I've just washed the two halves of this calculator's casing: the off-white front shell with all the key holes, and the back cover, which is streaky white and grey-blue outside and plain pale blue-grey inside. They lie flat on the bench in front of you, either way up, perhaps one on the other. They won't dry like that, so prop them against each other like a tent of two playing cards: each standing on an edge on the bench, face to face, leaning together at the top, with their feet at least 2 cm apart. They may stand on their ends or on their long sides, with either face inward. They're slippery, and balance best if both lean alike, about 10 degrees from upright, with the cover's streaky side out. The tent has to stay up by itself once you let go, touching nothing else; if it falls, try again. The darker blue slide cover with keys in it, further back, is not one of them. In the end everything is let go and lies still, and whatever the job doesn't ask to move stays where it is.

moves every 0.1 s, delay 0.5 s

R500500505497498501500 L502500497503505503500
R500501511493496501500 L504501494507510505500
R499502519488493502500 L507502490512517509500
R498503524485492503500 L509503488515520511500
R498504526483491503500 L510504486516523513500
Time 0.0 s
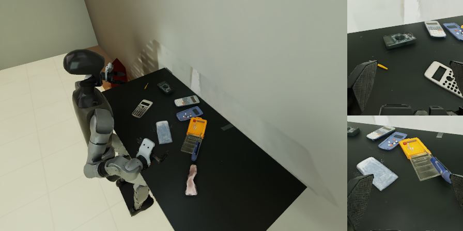C548 R485668358556530577580504440083e419671332 L426668484594527518519498402082e371677439

R498506526483491503500 L509506486516523513500e487480517
R498508526483491504500 L509508486517524513500e488477518
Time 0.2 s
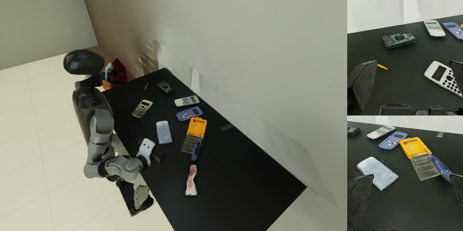C548 R485668360554534577582502443083e421670331 L427668483595529513512503401082e370676440

R498509526483491504500 L510508484516525512500
R497511525484492505500e538480493 L512507484516525511500
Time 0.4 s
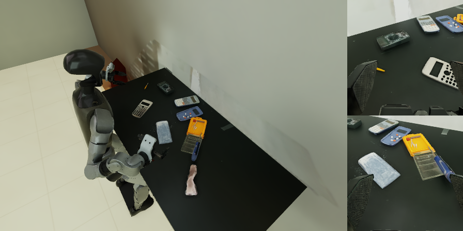C548 R485668363550540577584499446083e423668329 L428668481594533506502510401082e369675442

R497512525484492505500e540479498 L510508486516524511500
R495514526484491506500 L509511488517523512500e500475521
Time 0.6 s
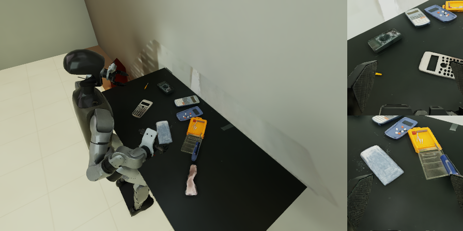C548 R484669369543551574588494453083e429665326 L430670478590544494483522404082e367670446

R496515526483491506500 L509512488517524513500e501471522
R495519523482492506500 L509513486516525513500
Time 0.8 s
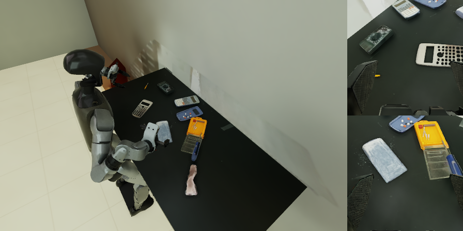C548 R485670373539559570590490459083e436662325 L432671474585551484466529411082e366667449

R495522521481492507500 L510512486514524510500
R495523520481492507500 L509514488516523511500
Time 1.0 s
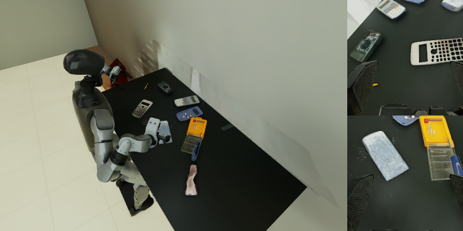C548 R485672378534567566593488465083e444659325 L434673472578558478451535420082e367664453

R493523521482492508500 L508516490517523512500e515474518
R493524522482492508500 L508518490518523513500e518473518
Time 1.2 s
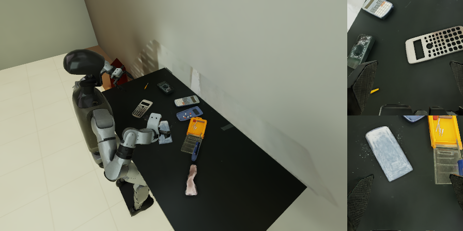C548 R485672382530571563594486470083e450657327 L435675470570566475440537430082e367660455

R494526521481492508500 L507520489517523513500
R495528519480492507500 L508522487516523513500
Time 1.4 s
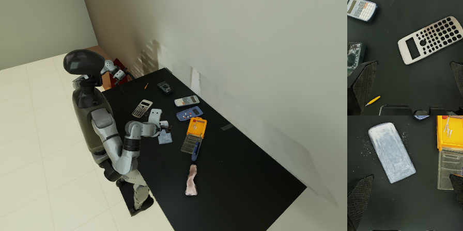C548 R485675387527578557596484477083e459653330 L437677467562572470427539443082e369657459

R496528518480493506500 L506523490517523514500
R498527518480493505500 L506524490517524514500e532501508
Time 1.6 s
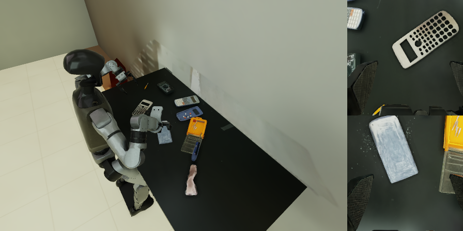C548 R485678392522584550597484484083e465648335 L439679464552579469417539459082e372653462

R500526520481492504500 L507525491518524514500e534501506
R505526520481493502500 L506526492518523514500
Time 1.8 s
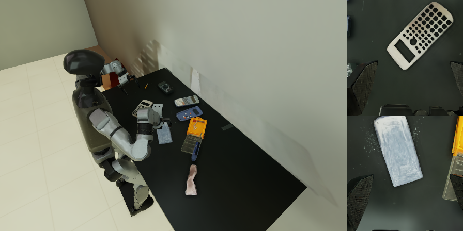C548 R484681396517589543599486492083e471645342 L440682462542586471410536476082e376649465

R508524521483493501500 L507527492518523513500
R509520518486495500500 L507521497517519510500
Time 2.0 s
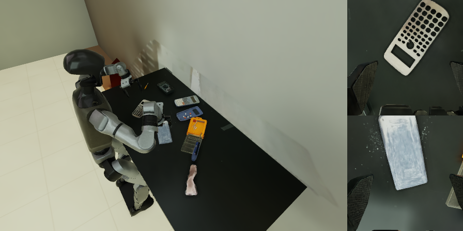C548 R483685401511594533599489499083e475643350 L442686459531591474405530493082e382650467

R510516516488496499500e495486539 L507516500515516508500e527498499
R509509512492497498500e495487528 L506510502511511505500e519492501
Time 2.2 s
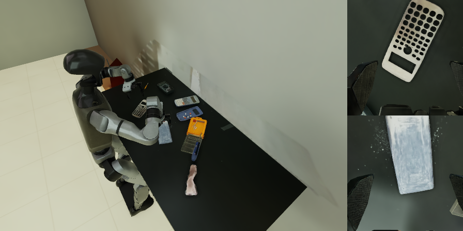C548 R481690405504597522600494506083e477642358 L443690457520596479403523511082e388651468

R508504509496498498500 L505507502507507503500
R504500505 L504503501504503501500
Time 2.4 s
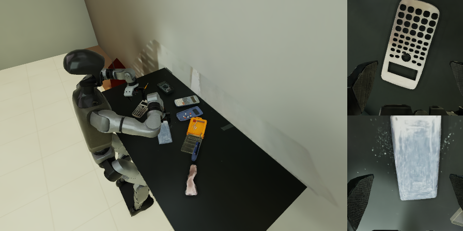C548 R480695409500599511599498513083e478640367 L444695453509599486405513528082e394652468

R504496507 L506498503503501499500
R505493507 L507495504502500497500
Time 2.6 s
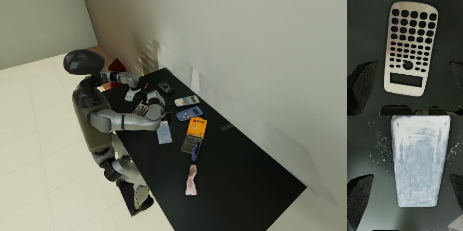C548 R481699411499600503599501516083e478639374 L445699452503600494408505539082e399653468

R504492508 L508494503501500497500
R504492508 L508494504502500497500
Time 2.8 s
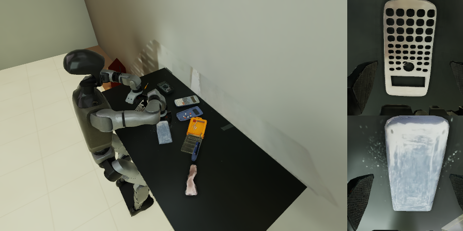C548 R482702412500600498598501518083e477638378 L445701452498600498410499544082e402652468

R505492507 L507494504502499497500
R503494506 L506495502
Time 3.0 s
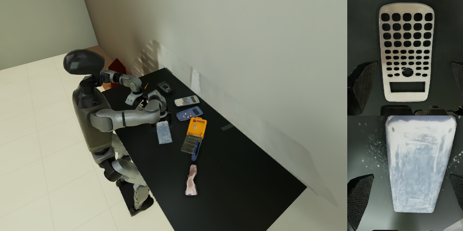C548 R482702412499600497598502518083e477638379 L444702452497600499411498545082e402652467

R502496504 L504497501
R501498502 L503498501
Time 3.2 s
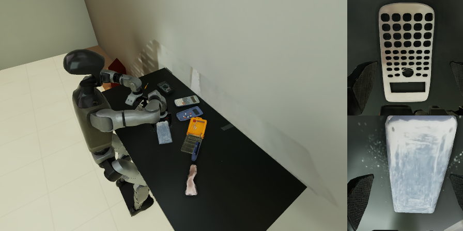C548 R482702412499600497598502518083e477638379 L444702452497600499411498545082e402652467

L502499500
hold
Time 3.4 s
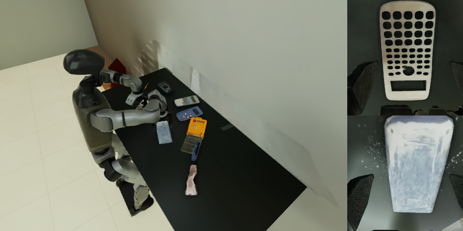C548 R482701412500600498598500518083e477637379 L445701452498600500411499545082e402652467

hold
hold
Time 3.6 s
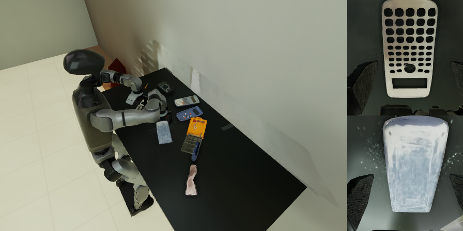C548 R483700413500600499598500518083e477637379 L446701453499600500411499545082e403652467

hold
R502504498 L501504501
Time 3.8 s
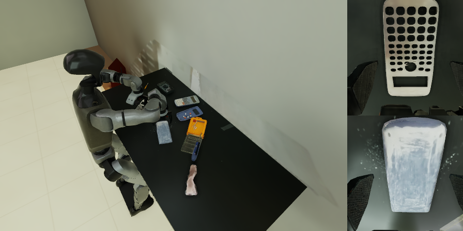C548 R483700413500600500598500518083e477637379 L446700453500600500411500545082e403652467

R503508497 L502509502
R503511496 L501513502
R504512494 L499515502e503495501
R503510496 L498514501e503492502
R503509497 L496512501
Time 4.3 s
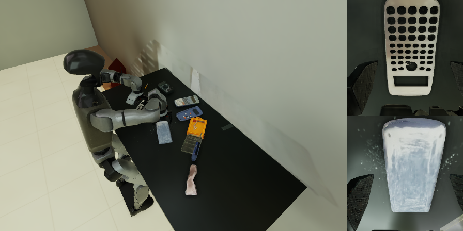C548 R483701414500600500598500519083e477637379 L447701453500600500411500545082e403652467

R501510497 L494512498498499503500
R500511498 L496509499
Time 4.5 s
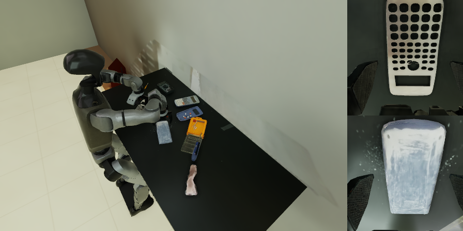C548 R483702413500600500598500519083e477638379 L448703453501600501411501545082e404652467

R500511498 L496508499
R501508498 L497507499e502495501
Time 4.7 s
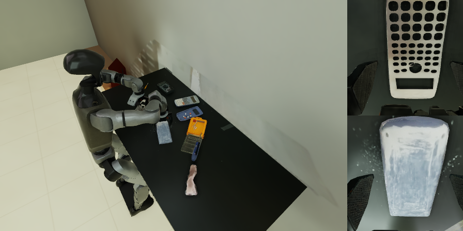C548 R483703413500600500598500519083e477638379 L448704454502600502411501546082e404651467

R500508498 L497506500e502494501
R500508498 L496506500
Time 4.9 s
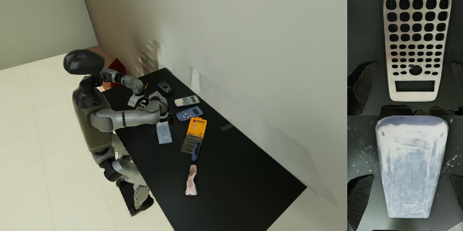C548 R484704413500600500598500518083e477639379 L448706454501600501411500545082e404651467

R500509498 L495507499
R500507498 L496505500
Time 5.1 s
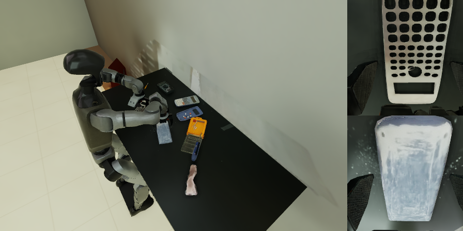C548 R484706413500600500598500518083e476640379 L448707453501600501411500545082e405651467

R500506498 L497505499
R500505497 L497504499
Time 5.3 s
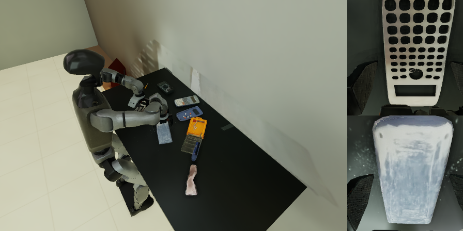C548 R484707413500600500598500518083e476641379 L448707454501600502411500546082e405650467

R500504498 L497504499
R499503498 L496503499
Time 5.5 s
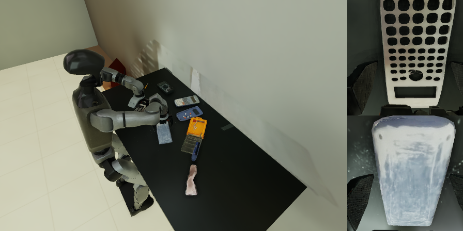C548 R484708413500600500598500518083e476641379 L448708454501600501411500546082e405650468

R499503497 L496503499e500496501
R499503497 L496503499
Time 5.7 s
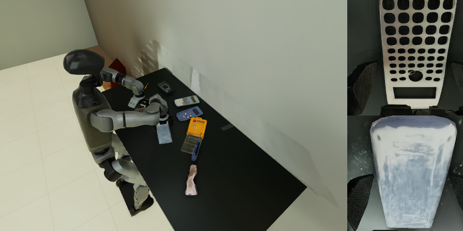C548 R484708413500600500598500518083e476642379 L448708454501600501411500545082e405650468

R499503498 L496502499
R500503498 L496502499
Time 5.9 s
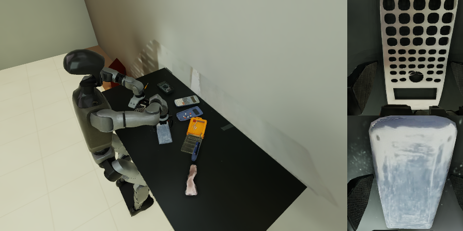C548 R484708413500600500598500518083e476642379 L448708453501600501411500545082e405650467

R499503498 L497502499
R499503498 L497502499
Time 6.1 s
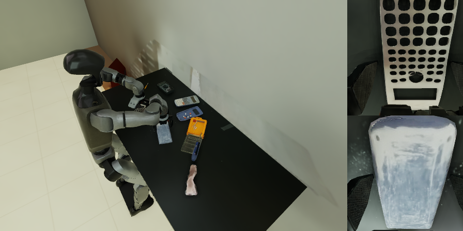C548 R484708413501600500598499518083e476642379 L448709454501600501411500545082e406649468

R499503498 L497502499
R499503498 L498502500
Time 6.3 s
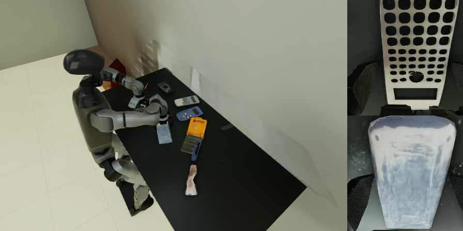C548 R484708413501600500598499518083e476642379 L448709454501600501411500545082e406649468

R499503498 L498502500
R499503498 L498502500
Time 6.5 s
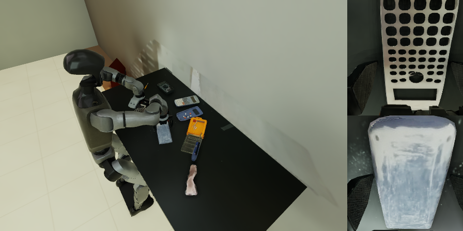C548 R484708413501600500598499518083e476642379 L448709453501600501410501545082e406649468

R499503498 L498501500
R499503498 L498501500
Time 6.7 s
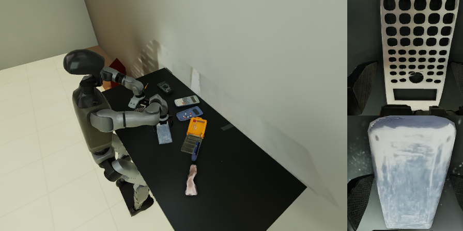C548 R484708413501600500598499518083e476642379 L448709453501600501410501544082e406649468

R499503498 L498501500
R499503498 L498502500
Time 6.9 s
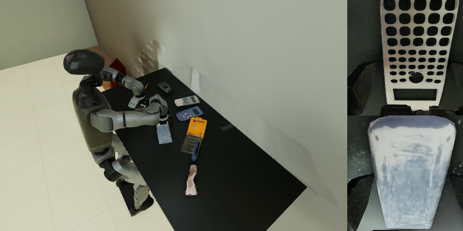C548 R484708413501600500598499518083e476642379 L448709453501600500410501544082e406649468

R499503498 L498502499
R499502498499500501482 L498501500500500501476
R499501498499500501482 L498501500500500501476
R498501497499500501489 L498501500500500501486
R498501498499500501490 L498501500500500501487
R498499498499500501490 L498499500500500501487
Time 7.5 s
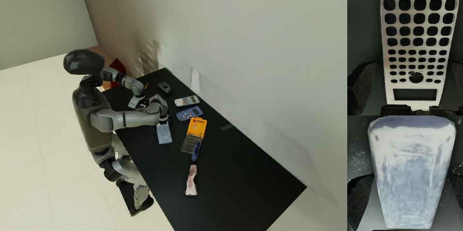C548 R484708413501600500598499518079e476642379 L448709453501600500410501545078e406649468

R498497497 L498497500500500500487
R498492498 L499492500
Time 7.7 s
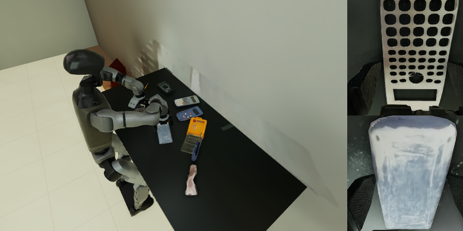C548 R485708413501600500598499518076e476642379 L448709453501600500411501545071e406649468

R498487498 L500487500
R498482502504499502490 L506482497496497498490
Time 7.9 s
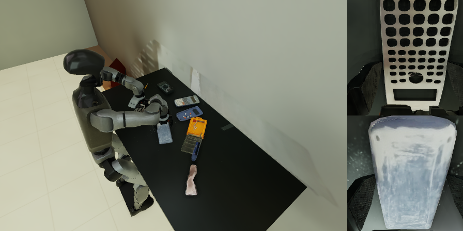C548 R485708413501600500598499518076e476642379 L448709453501600500411501545071e406649468

R496478505509498504490 L512478495491494496490e501486503
R493471508516496507490 L517471491484489494490e500484503
R491465511521494508490 L516467490480485495490
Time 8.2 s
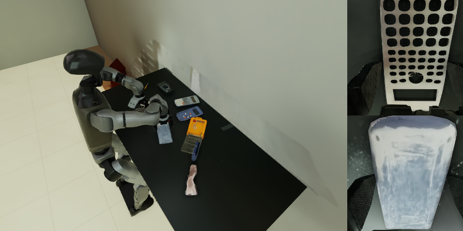C548 R484708412501600499598499519076e476641379 L446708453499600500411499545071e405648468

R488464514524492509490 L517467486477484495490
R485466516524491510490 L521465486477484494490
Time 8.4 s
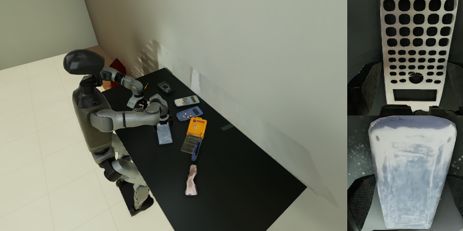C548 R485706411501600499598499518076e477640378 L445707453496600499410497544071e405647468

R485470514524492510490 L521468487476484493490
R487472513524492510490 L520470487476484493490
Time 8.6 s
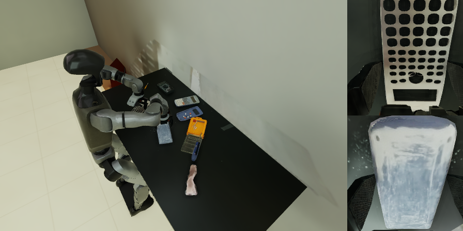C548 R484703411498600506598501519076e478638373 L447703452498600491408501539071e405646469

R486473513525492510490 L519473487476483494490
R488473513526492509490 L520473488476483494490
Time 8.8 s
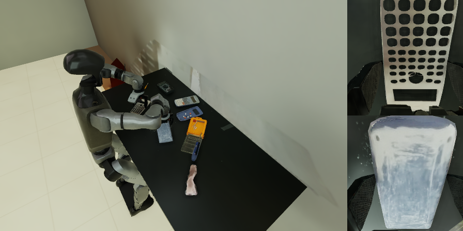C548 R483696412492597522597503523076e479635365 L448698448500597474404507527071e404644469

R490472513526492508490 L520475489477483494490
R489472514526492508490 L520475490477483493490
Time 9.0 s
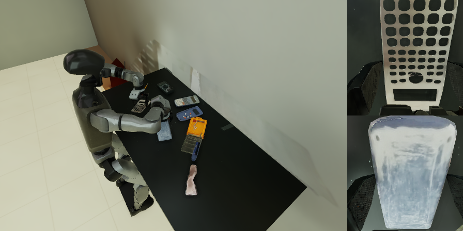C548 R482692413486593533596505527076e478635360 L450694446503592461402511517071e403644469

R491474513525493508490 L520477489477482493490
R492475512525493508490 L520477490477482494490
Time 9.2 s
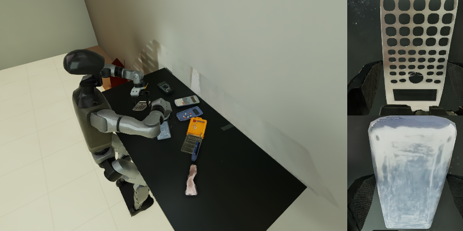C548 R480690414480589542595507530076e477635356 L451692444507587451401513509071e402644469

R493477511526494508490 L520480490478483494490
R494479510526494508490 L520482490478483494490
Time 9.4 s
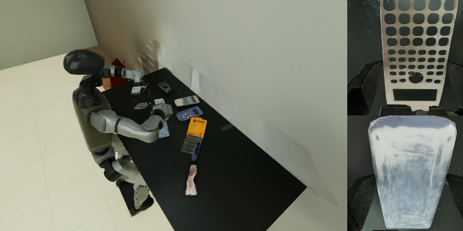C548 R478687415472579555593507536076e476636351 L454688440514577438401513494071e401646469

R495484509526495508490 L520488490477483494490
R495489509526494508490 L520492489477483494490
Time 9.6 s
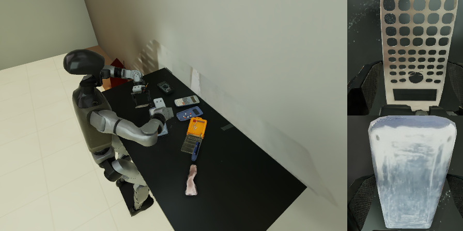C548 R476685416467572561591507540076e475637349 L455687439520570431402513485071e400647469

R497492508523495506490e494530503 L518493492481485493490
R500493506519497505490e494527505 L516494496485487493490
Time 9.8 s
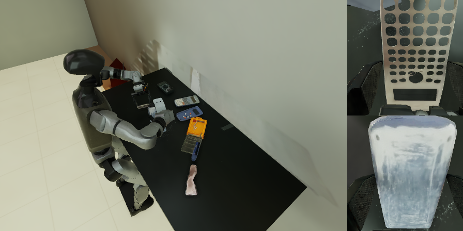C548 R474683418461561569589507544076e474640347 L457685437528560425404511473071e399649469

R503493504513498501490 L514493499490491494490
R503492504510499500490 L512492500492493495490
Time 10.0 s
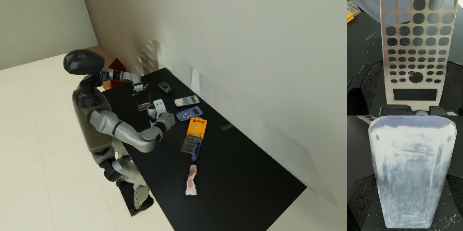C548 R473682419455546576587505549076e473644346 L460685433538546419409505460071e397653468

R502493502506499500490 L509492502496496496490
R501493501504500500490 L507491502499498496490
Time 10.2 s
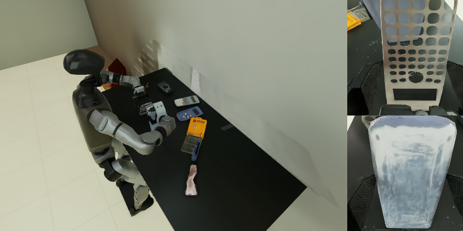C548 R471683420450533580585504552076e472650347 L461686431545536418412501452071e396656467

R502493501 L506491503500498496490
R501493502 L506491503501499496490
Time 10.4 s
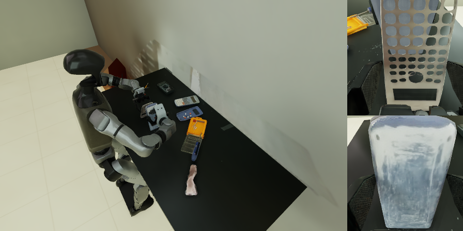C548 R471683421449528581585502553076e472652347 L462686430549531418414499449071e396657466

R501493502 L506491503501499497490
R501494501 L504493502
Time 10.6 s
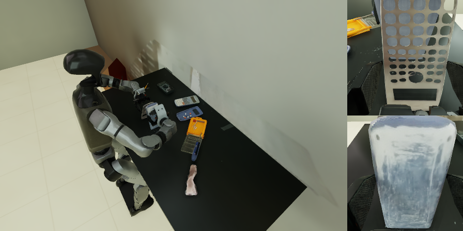C548 R471683421448526582585500553076e471654348 L463686430551527418416497447071e396659465

R501495501 L503496501
R501497501 L502498501
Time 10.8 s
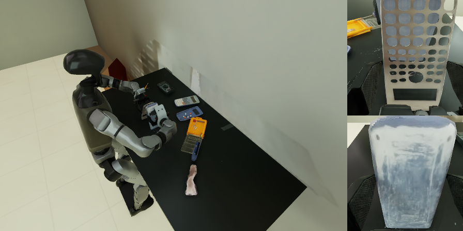C548 R471683421448526582585500553076e471654348 L463686430551527418416497446071e396659465

R501498501 L501499500
hold
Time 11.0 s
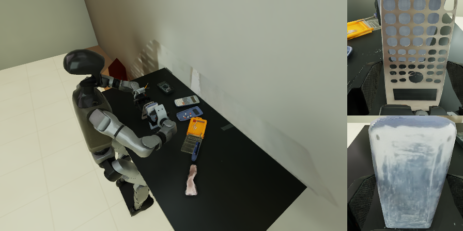C548 R471682421448525582585500553076e471654348 L464685431552527419416499446071e396659465

hold
hold
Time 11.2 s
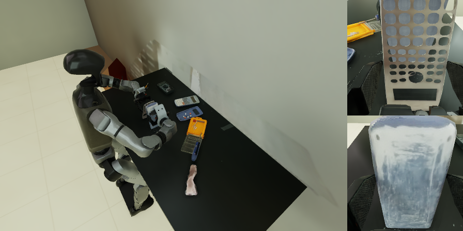C548 R471681421449525582585499553076e471654348 L464685431552527419416500446071e396658466

hold
hold
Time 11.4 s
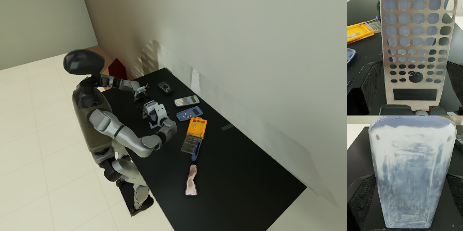C548 R471681421449524582585499553076e471654348 L465684431552527419416500446071e396658466

R499502501 L501501499499500499490
R499503503 L502503498
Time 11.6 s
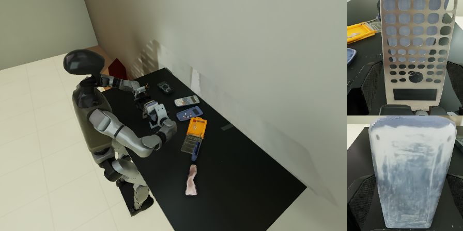C548 R471681422449524582585499553076e471654348 L465684431553526419416500446071e397659465

R499503503 L502503499
R498505502 L501504499
R498506502 L501505498
R497507502 L501506498500501500490
R498507501 L500507498
R498506500 L499506499
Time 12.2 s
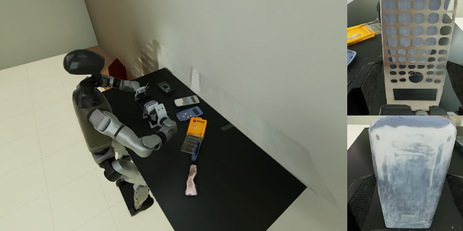C548 R471681422448523582585499553076e471654348 L465684430553525419416500445071e397659465

R498506500 L498505499
R498505500 L498505499
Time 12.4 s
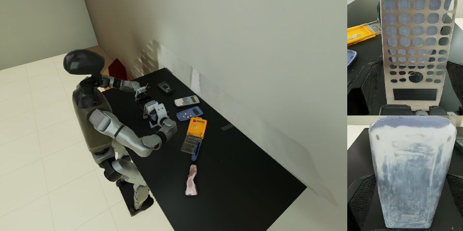C548 R471681423448523583585499553076e471655349 L466684430553524419416500445071e397659465

R498505499 L498505498
R498505499 L498505498
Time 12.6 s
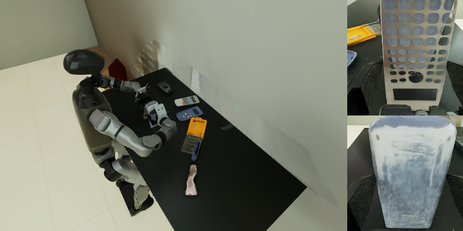C548 R471682423449523583585499553076e471655349 L466685430554524419417500445071e398660465

R498504499 L498504499
R499504499 L499503500
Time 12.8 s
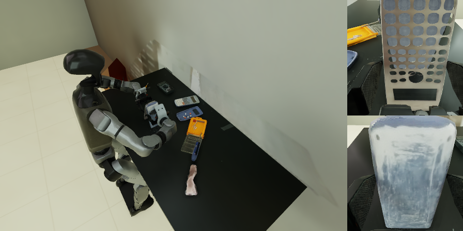C548 R471682423449523583585499553076e471655349 L466685430554524419417501445071e398660465

R499503499
hold
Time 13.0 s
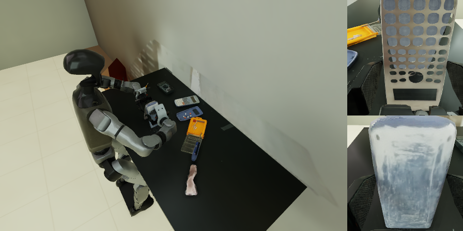C548 R471682423449523583585499553076e471655349 L466685430553524419416501445071e398660465

hold
hold
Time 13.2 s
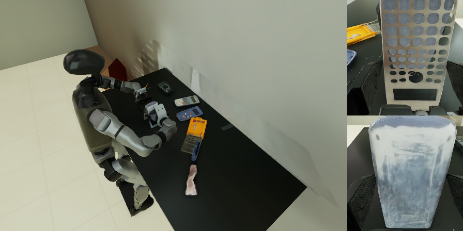C548 R471682423448524582585499553076e471655349 L466686430553525419416501445071e398660464

hold
R500500500501500499514 L500499500
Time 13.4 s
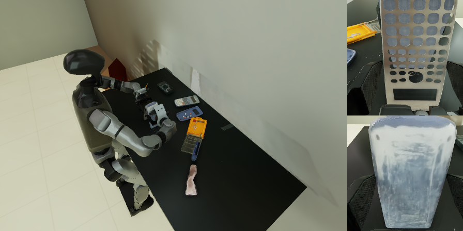C548 R471683423448524582585499553076e471655349 L466686430553525419416500446071e398660464

R500500500501500499508 L500498500
R500499501500500500506
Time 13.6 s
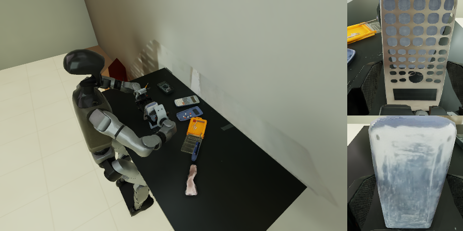C548 R471683423448524582585499553076e471655349 L466686430553525419416500446071e398660464

hold
hold
hold
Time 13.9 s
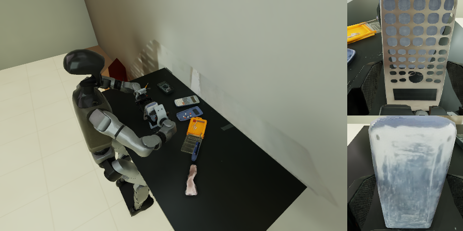C548 R471683423448524582585499553077e471655349 L466686430553525419416500446071e398660464

hold
hold
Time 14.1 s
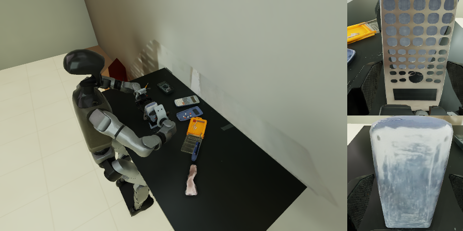C548 R471683423449524582585498553082e471656349 L466686430552525419416500446071e398660464

hold
hold
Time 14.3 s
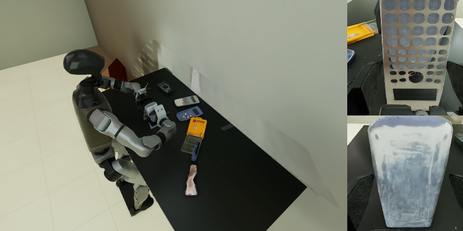C548 R471684423449524582585499553082e471656349 L466686430552525419416500446071e398660464

hold
L501499500499500499514
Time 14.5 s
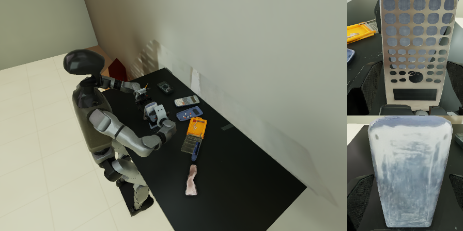C548 R471683423448524582585499553082e471655349 L466686430552525419416500446071e398660464

L501499500499500499512
L501499500499499499509
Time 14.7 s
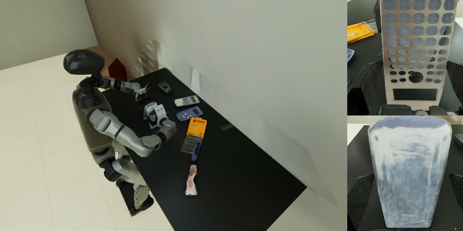C548 R471683423448524582585499553082e471655349 L466686430552525419416500446071e398660464

hold
hold
hold
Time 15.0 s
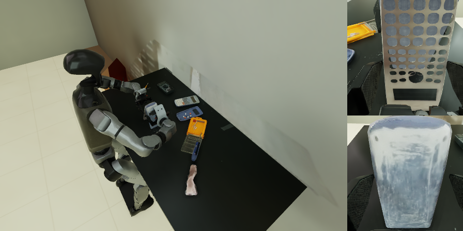C548 R471683423448524582584499553082e471655349 L466686430552525419416500446073e398660464

hold
R500500500
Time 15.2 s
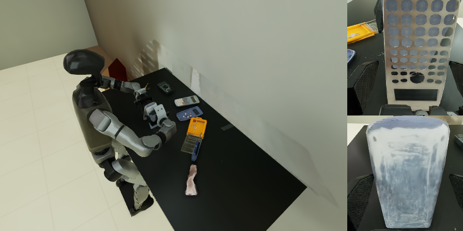C548 R471683423448524582584499553082e471655349 L466686430553525419416501446082e398660464

hold
R501500498 L498500501
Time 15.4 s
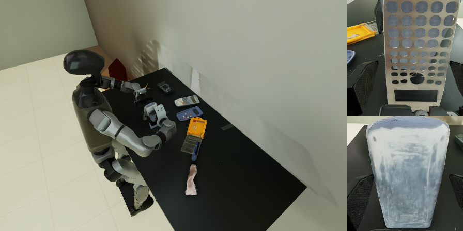C548 R471683423448524582584499553082e471655349 L466686430553524419416501446082e398660464

R502499496 L497499502
R505498491 L494498507
R508497487 L492496512
R513495480 L487493519
R517492474 L484491525
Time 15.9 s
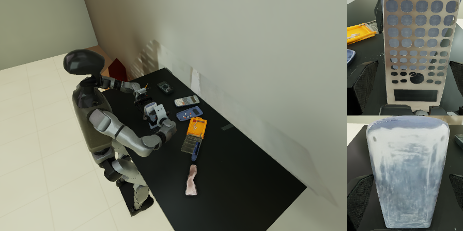C548 R471683423448524582585499553082e471655349 L466686430553524419416500445082e398660464

R519488471 L482487528
R519486472 L483485527
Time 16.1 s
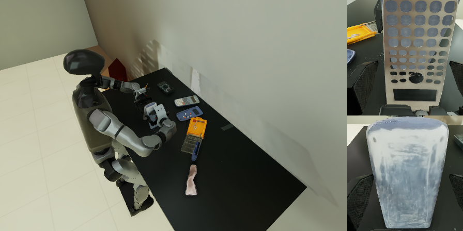C548 R471683422448524582584498554082e471655349 L465686431553524419416500445082e397660465

R515488478 L487486522
R511491483 L490489516
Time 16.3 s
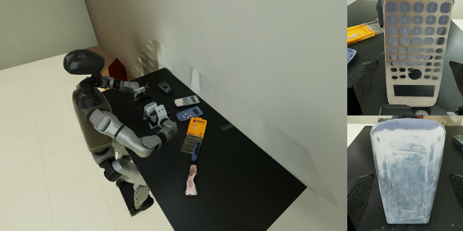C548 R473681418448524582584498554082e471654347 L462684434553524419416500446082e395659465

R506495490 L495494509
R504499494 L498498505
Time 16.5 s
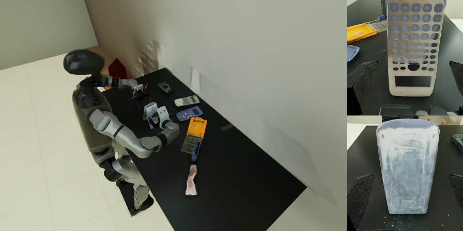C548 R476680415448524582584498554082e471652346 L460683438553524419416500446082e393657466

R503501496 L499500503
R503502496 L499500503
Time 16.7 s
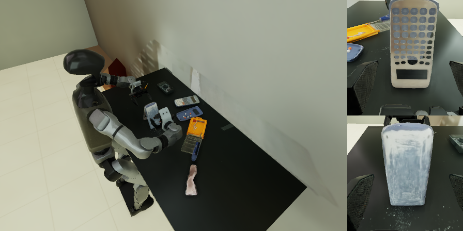C548 R478677411448524582584498554082e471651344 L457680442553524418416501446082e391655467

R502502496 L499501503
R502502497 L499501502
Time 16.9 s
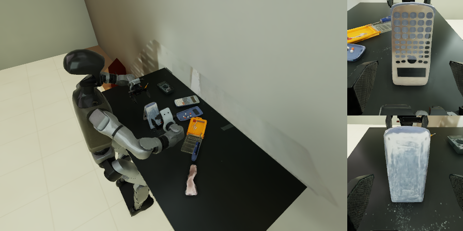C548 R479675409448523582584498554082e471650343 L456678443553523418416501446082e391654467

R502501498 L500501502
hold
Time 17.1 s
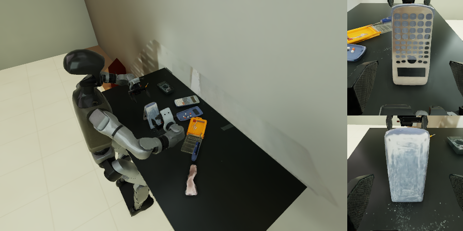C548 R479675409448523582584498554082e471650343 L456678443553523418416501446082e391654467

hold
hold
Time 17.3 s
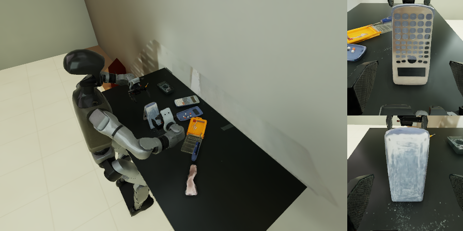C548 R480675409448524582584498554082e471650343 L456678444553523418416501446082e390654467

hold
hold
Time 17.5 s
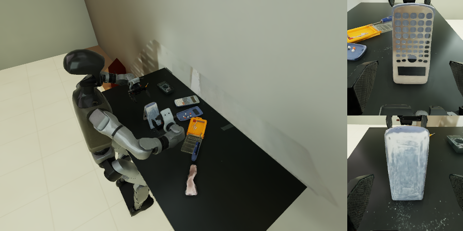C548 R480676408448524582585499553082e470650343 L456678444553523419416500445082e390654467

hold
hold
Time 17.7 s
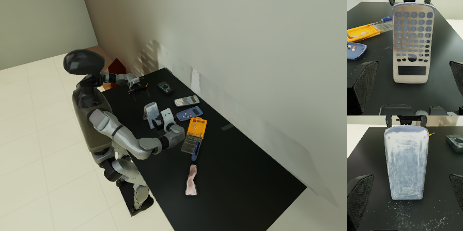C548 R480676408449524582585499553082e470650343 L456679444553524419416500445082e390654467

hold
hold
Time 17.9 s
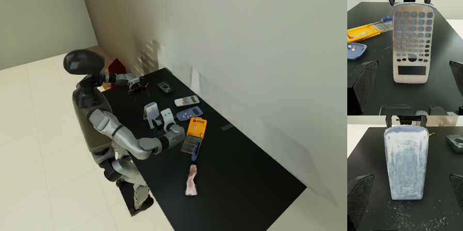C548 R480676408449524582585499553082e470650343 L456679444553524419416500445082e390654467

hold
hold
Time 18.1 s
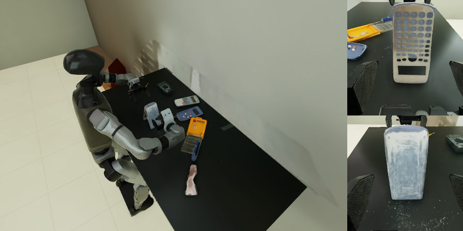C548 R480676408449524582585499553082e470650343 L456679444553524419416500445082e390654467

hold
hold
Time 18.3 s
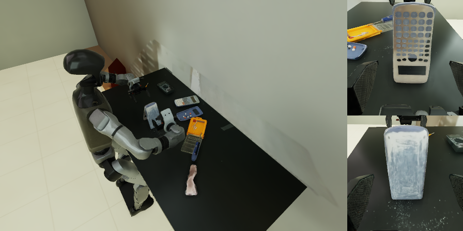C548 R480676408449524582585499553082e470650343 L456679444553524419416500445082e390654467

hold
hold
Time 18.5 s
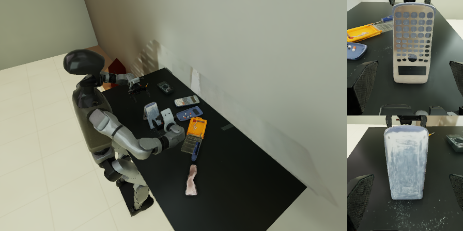C548 R480676408449524582585499553082e470650343 L456678444553524419416500445082e390654467

done
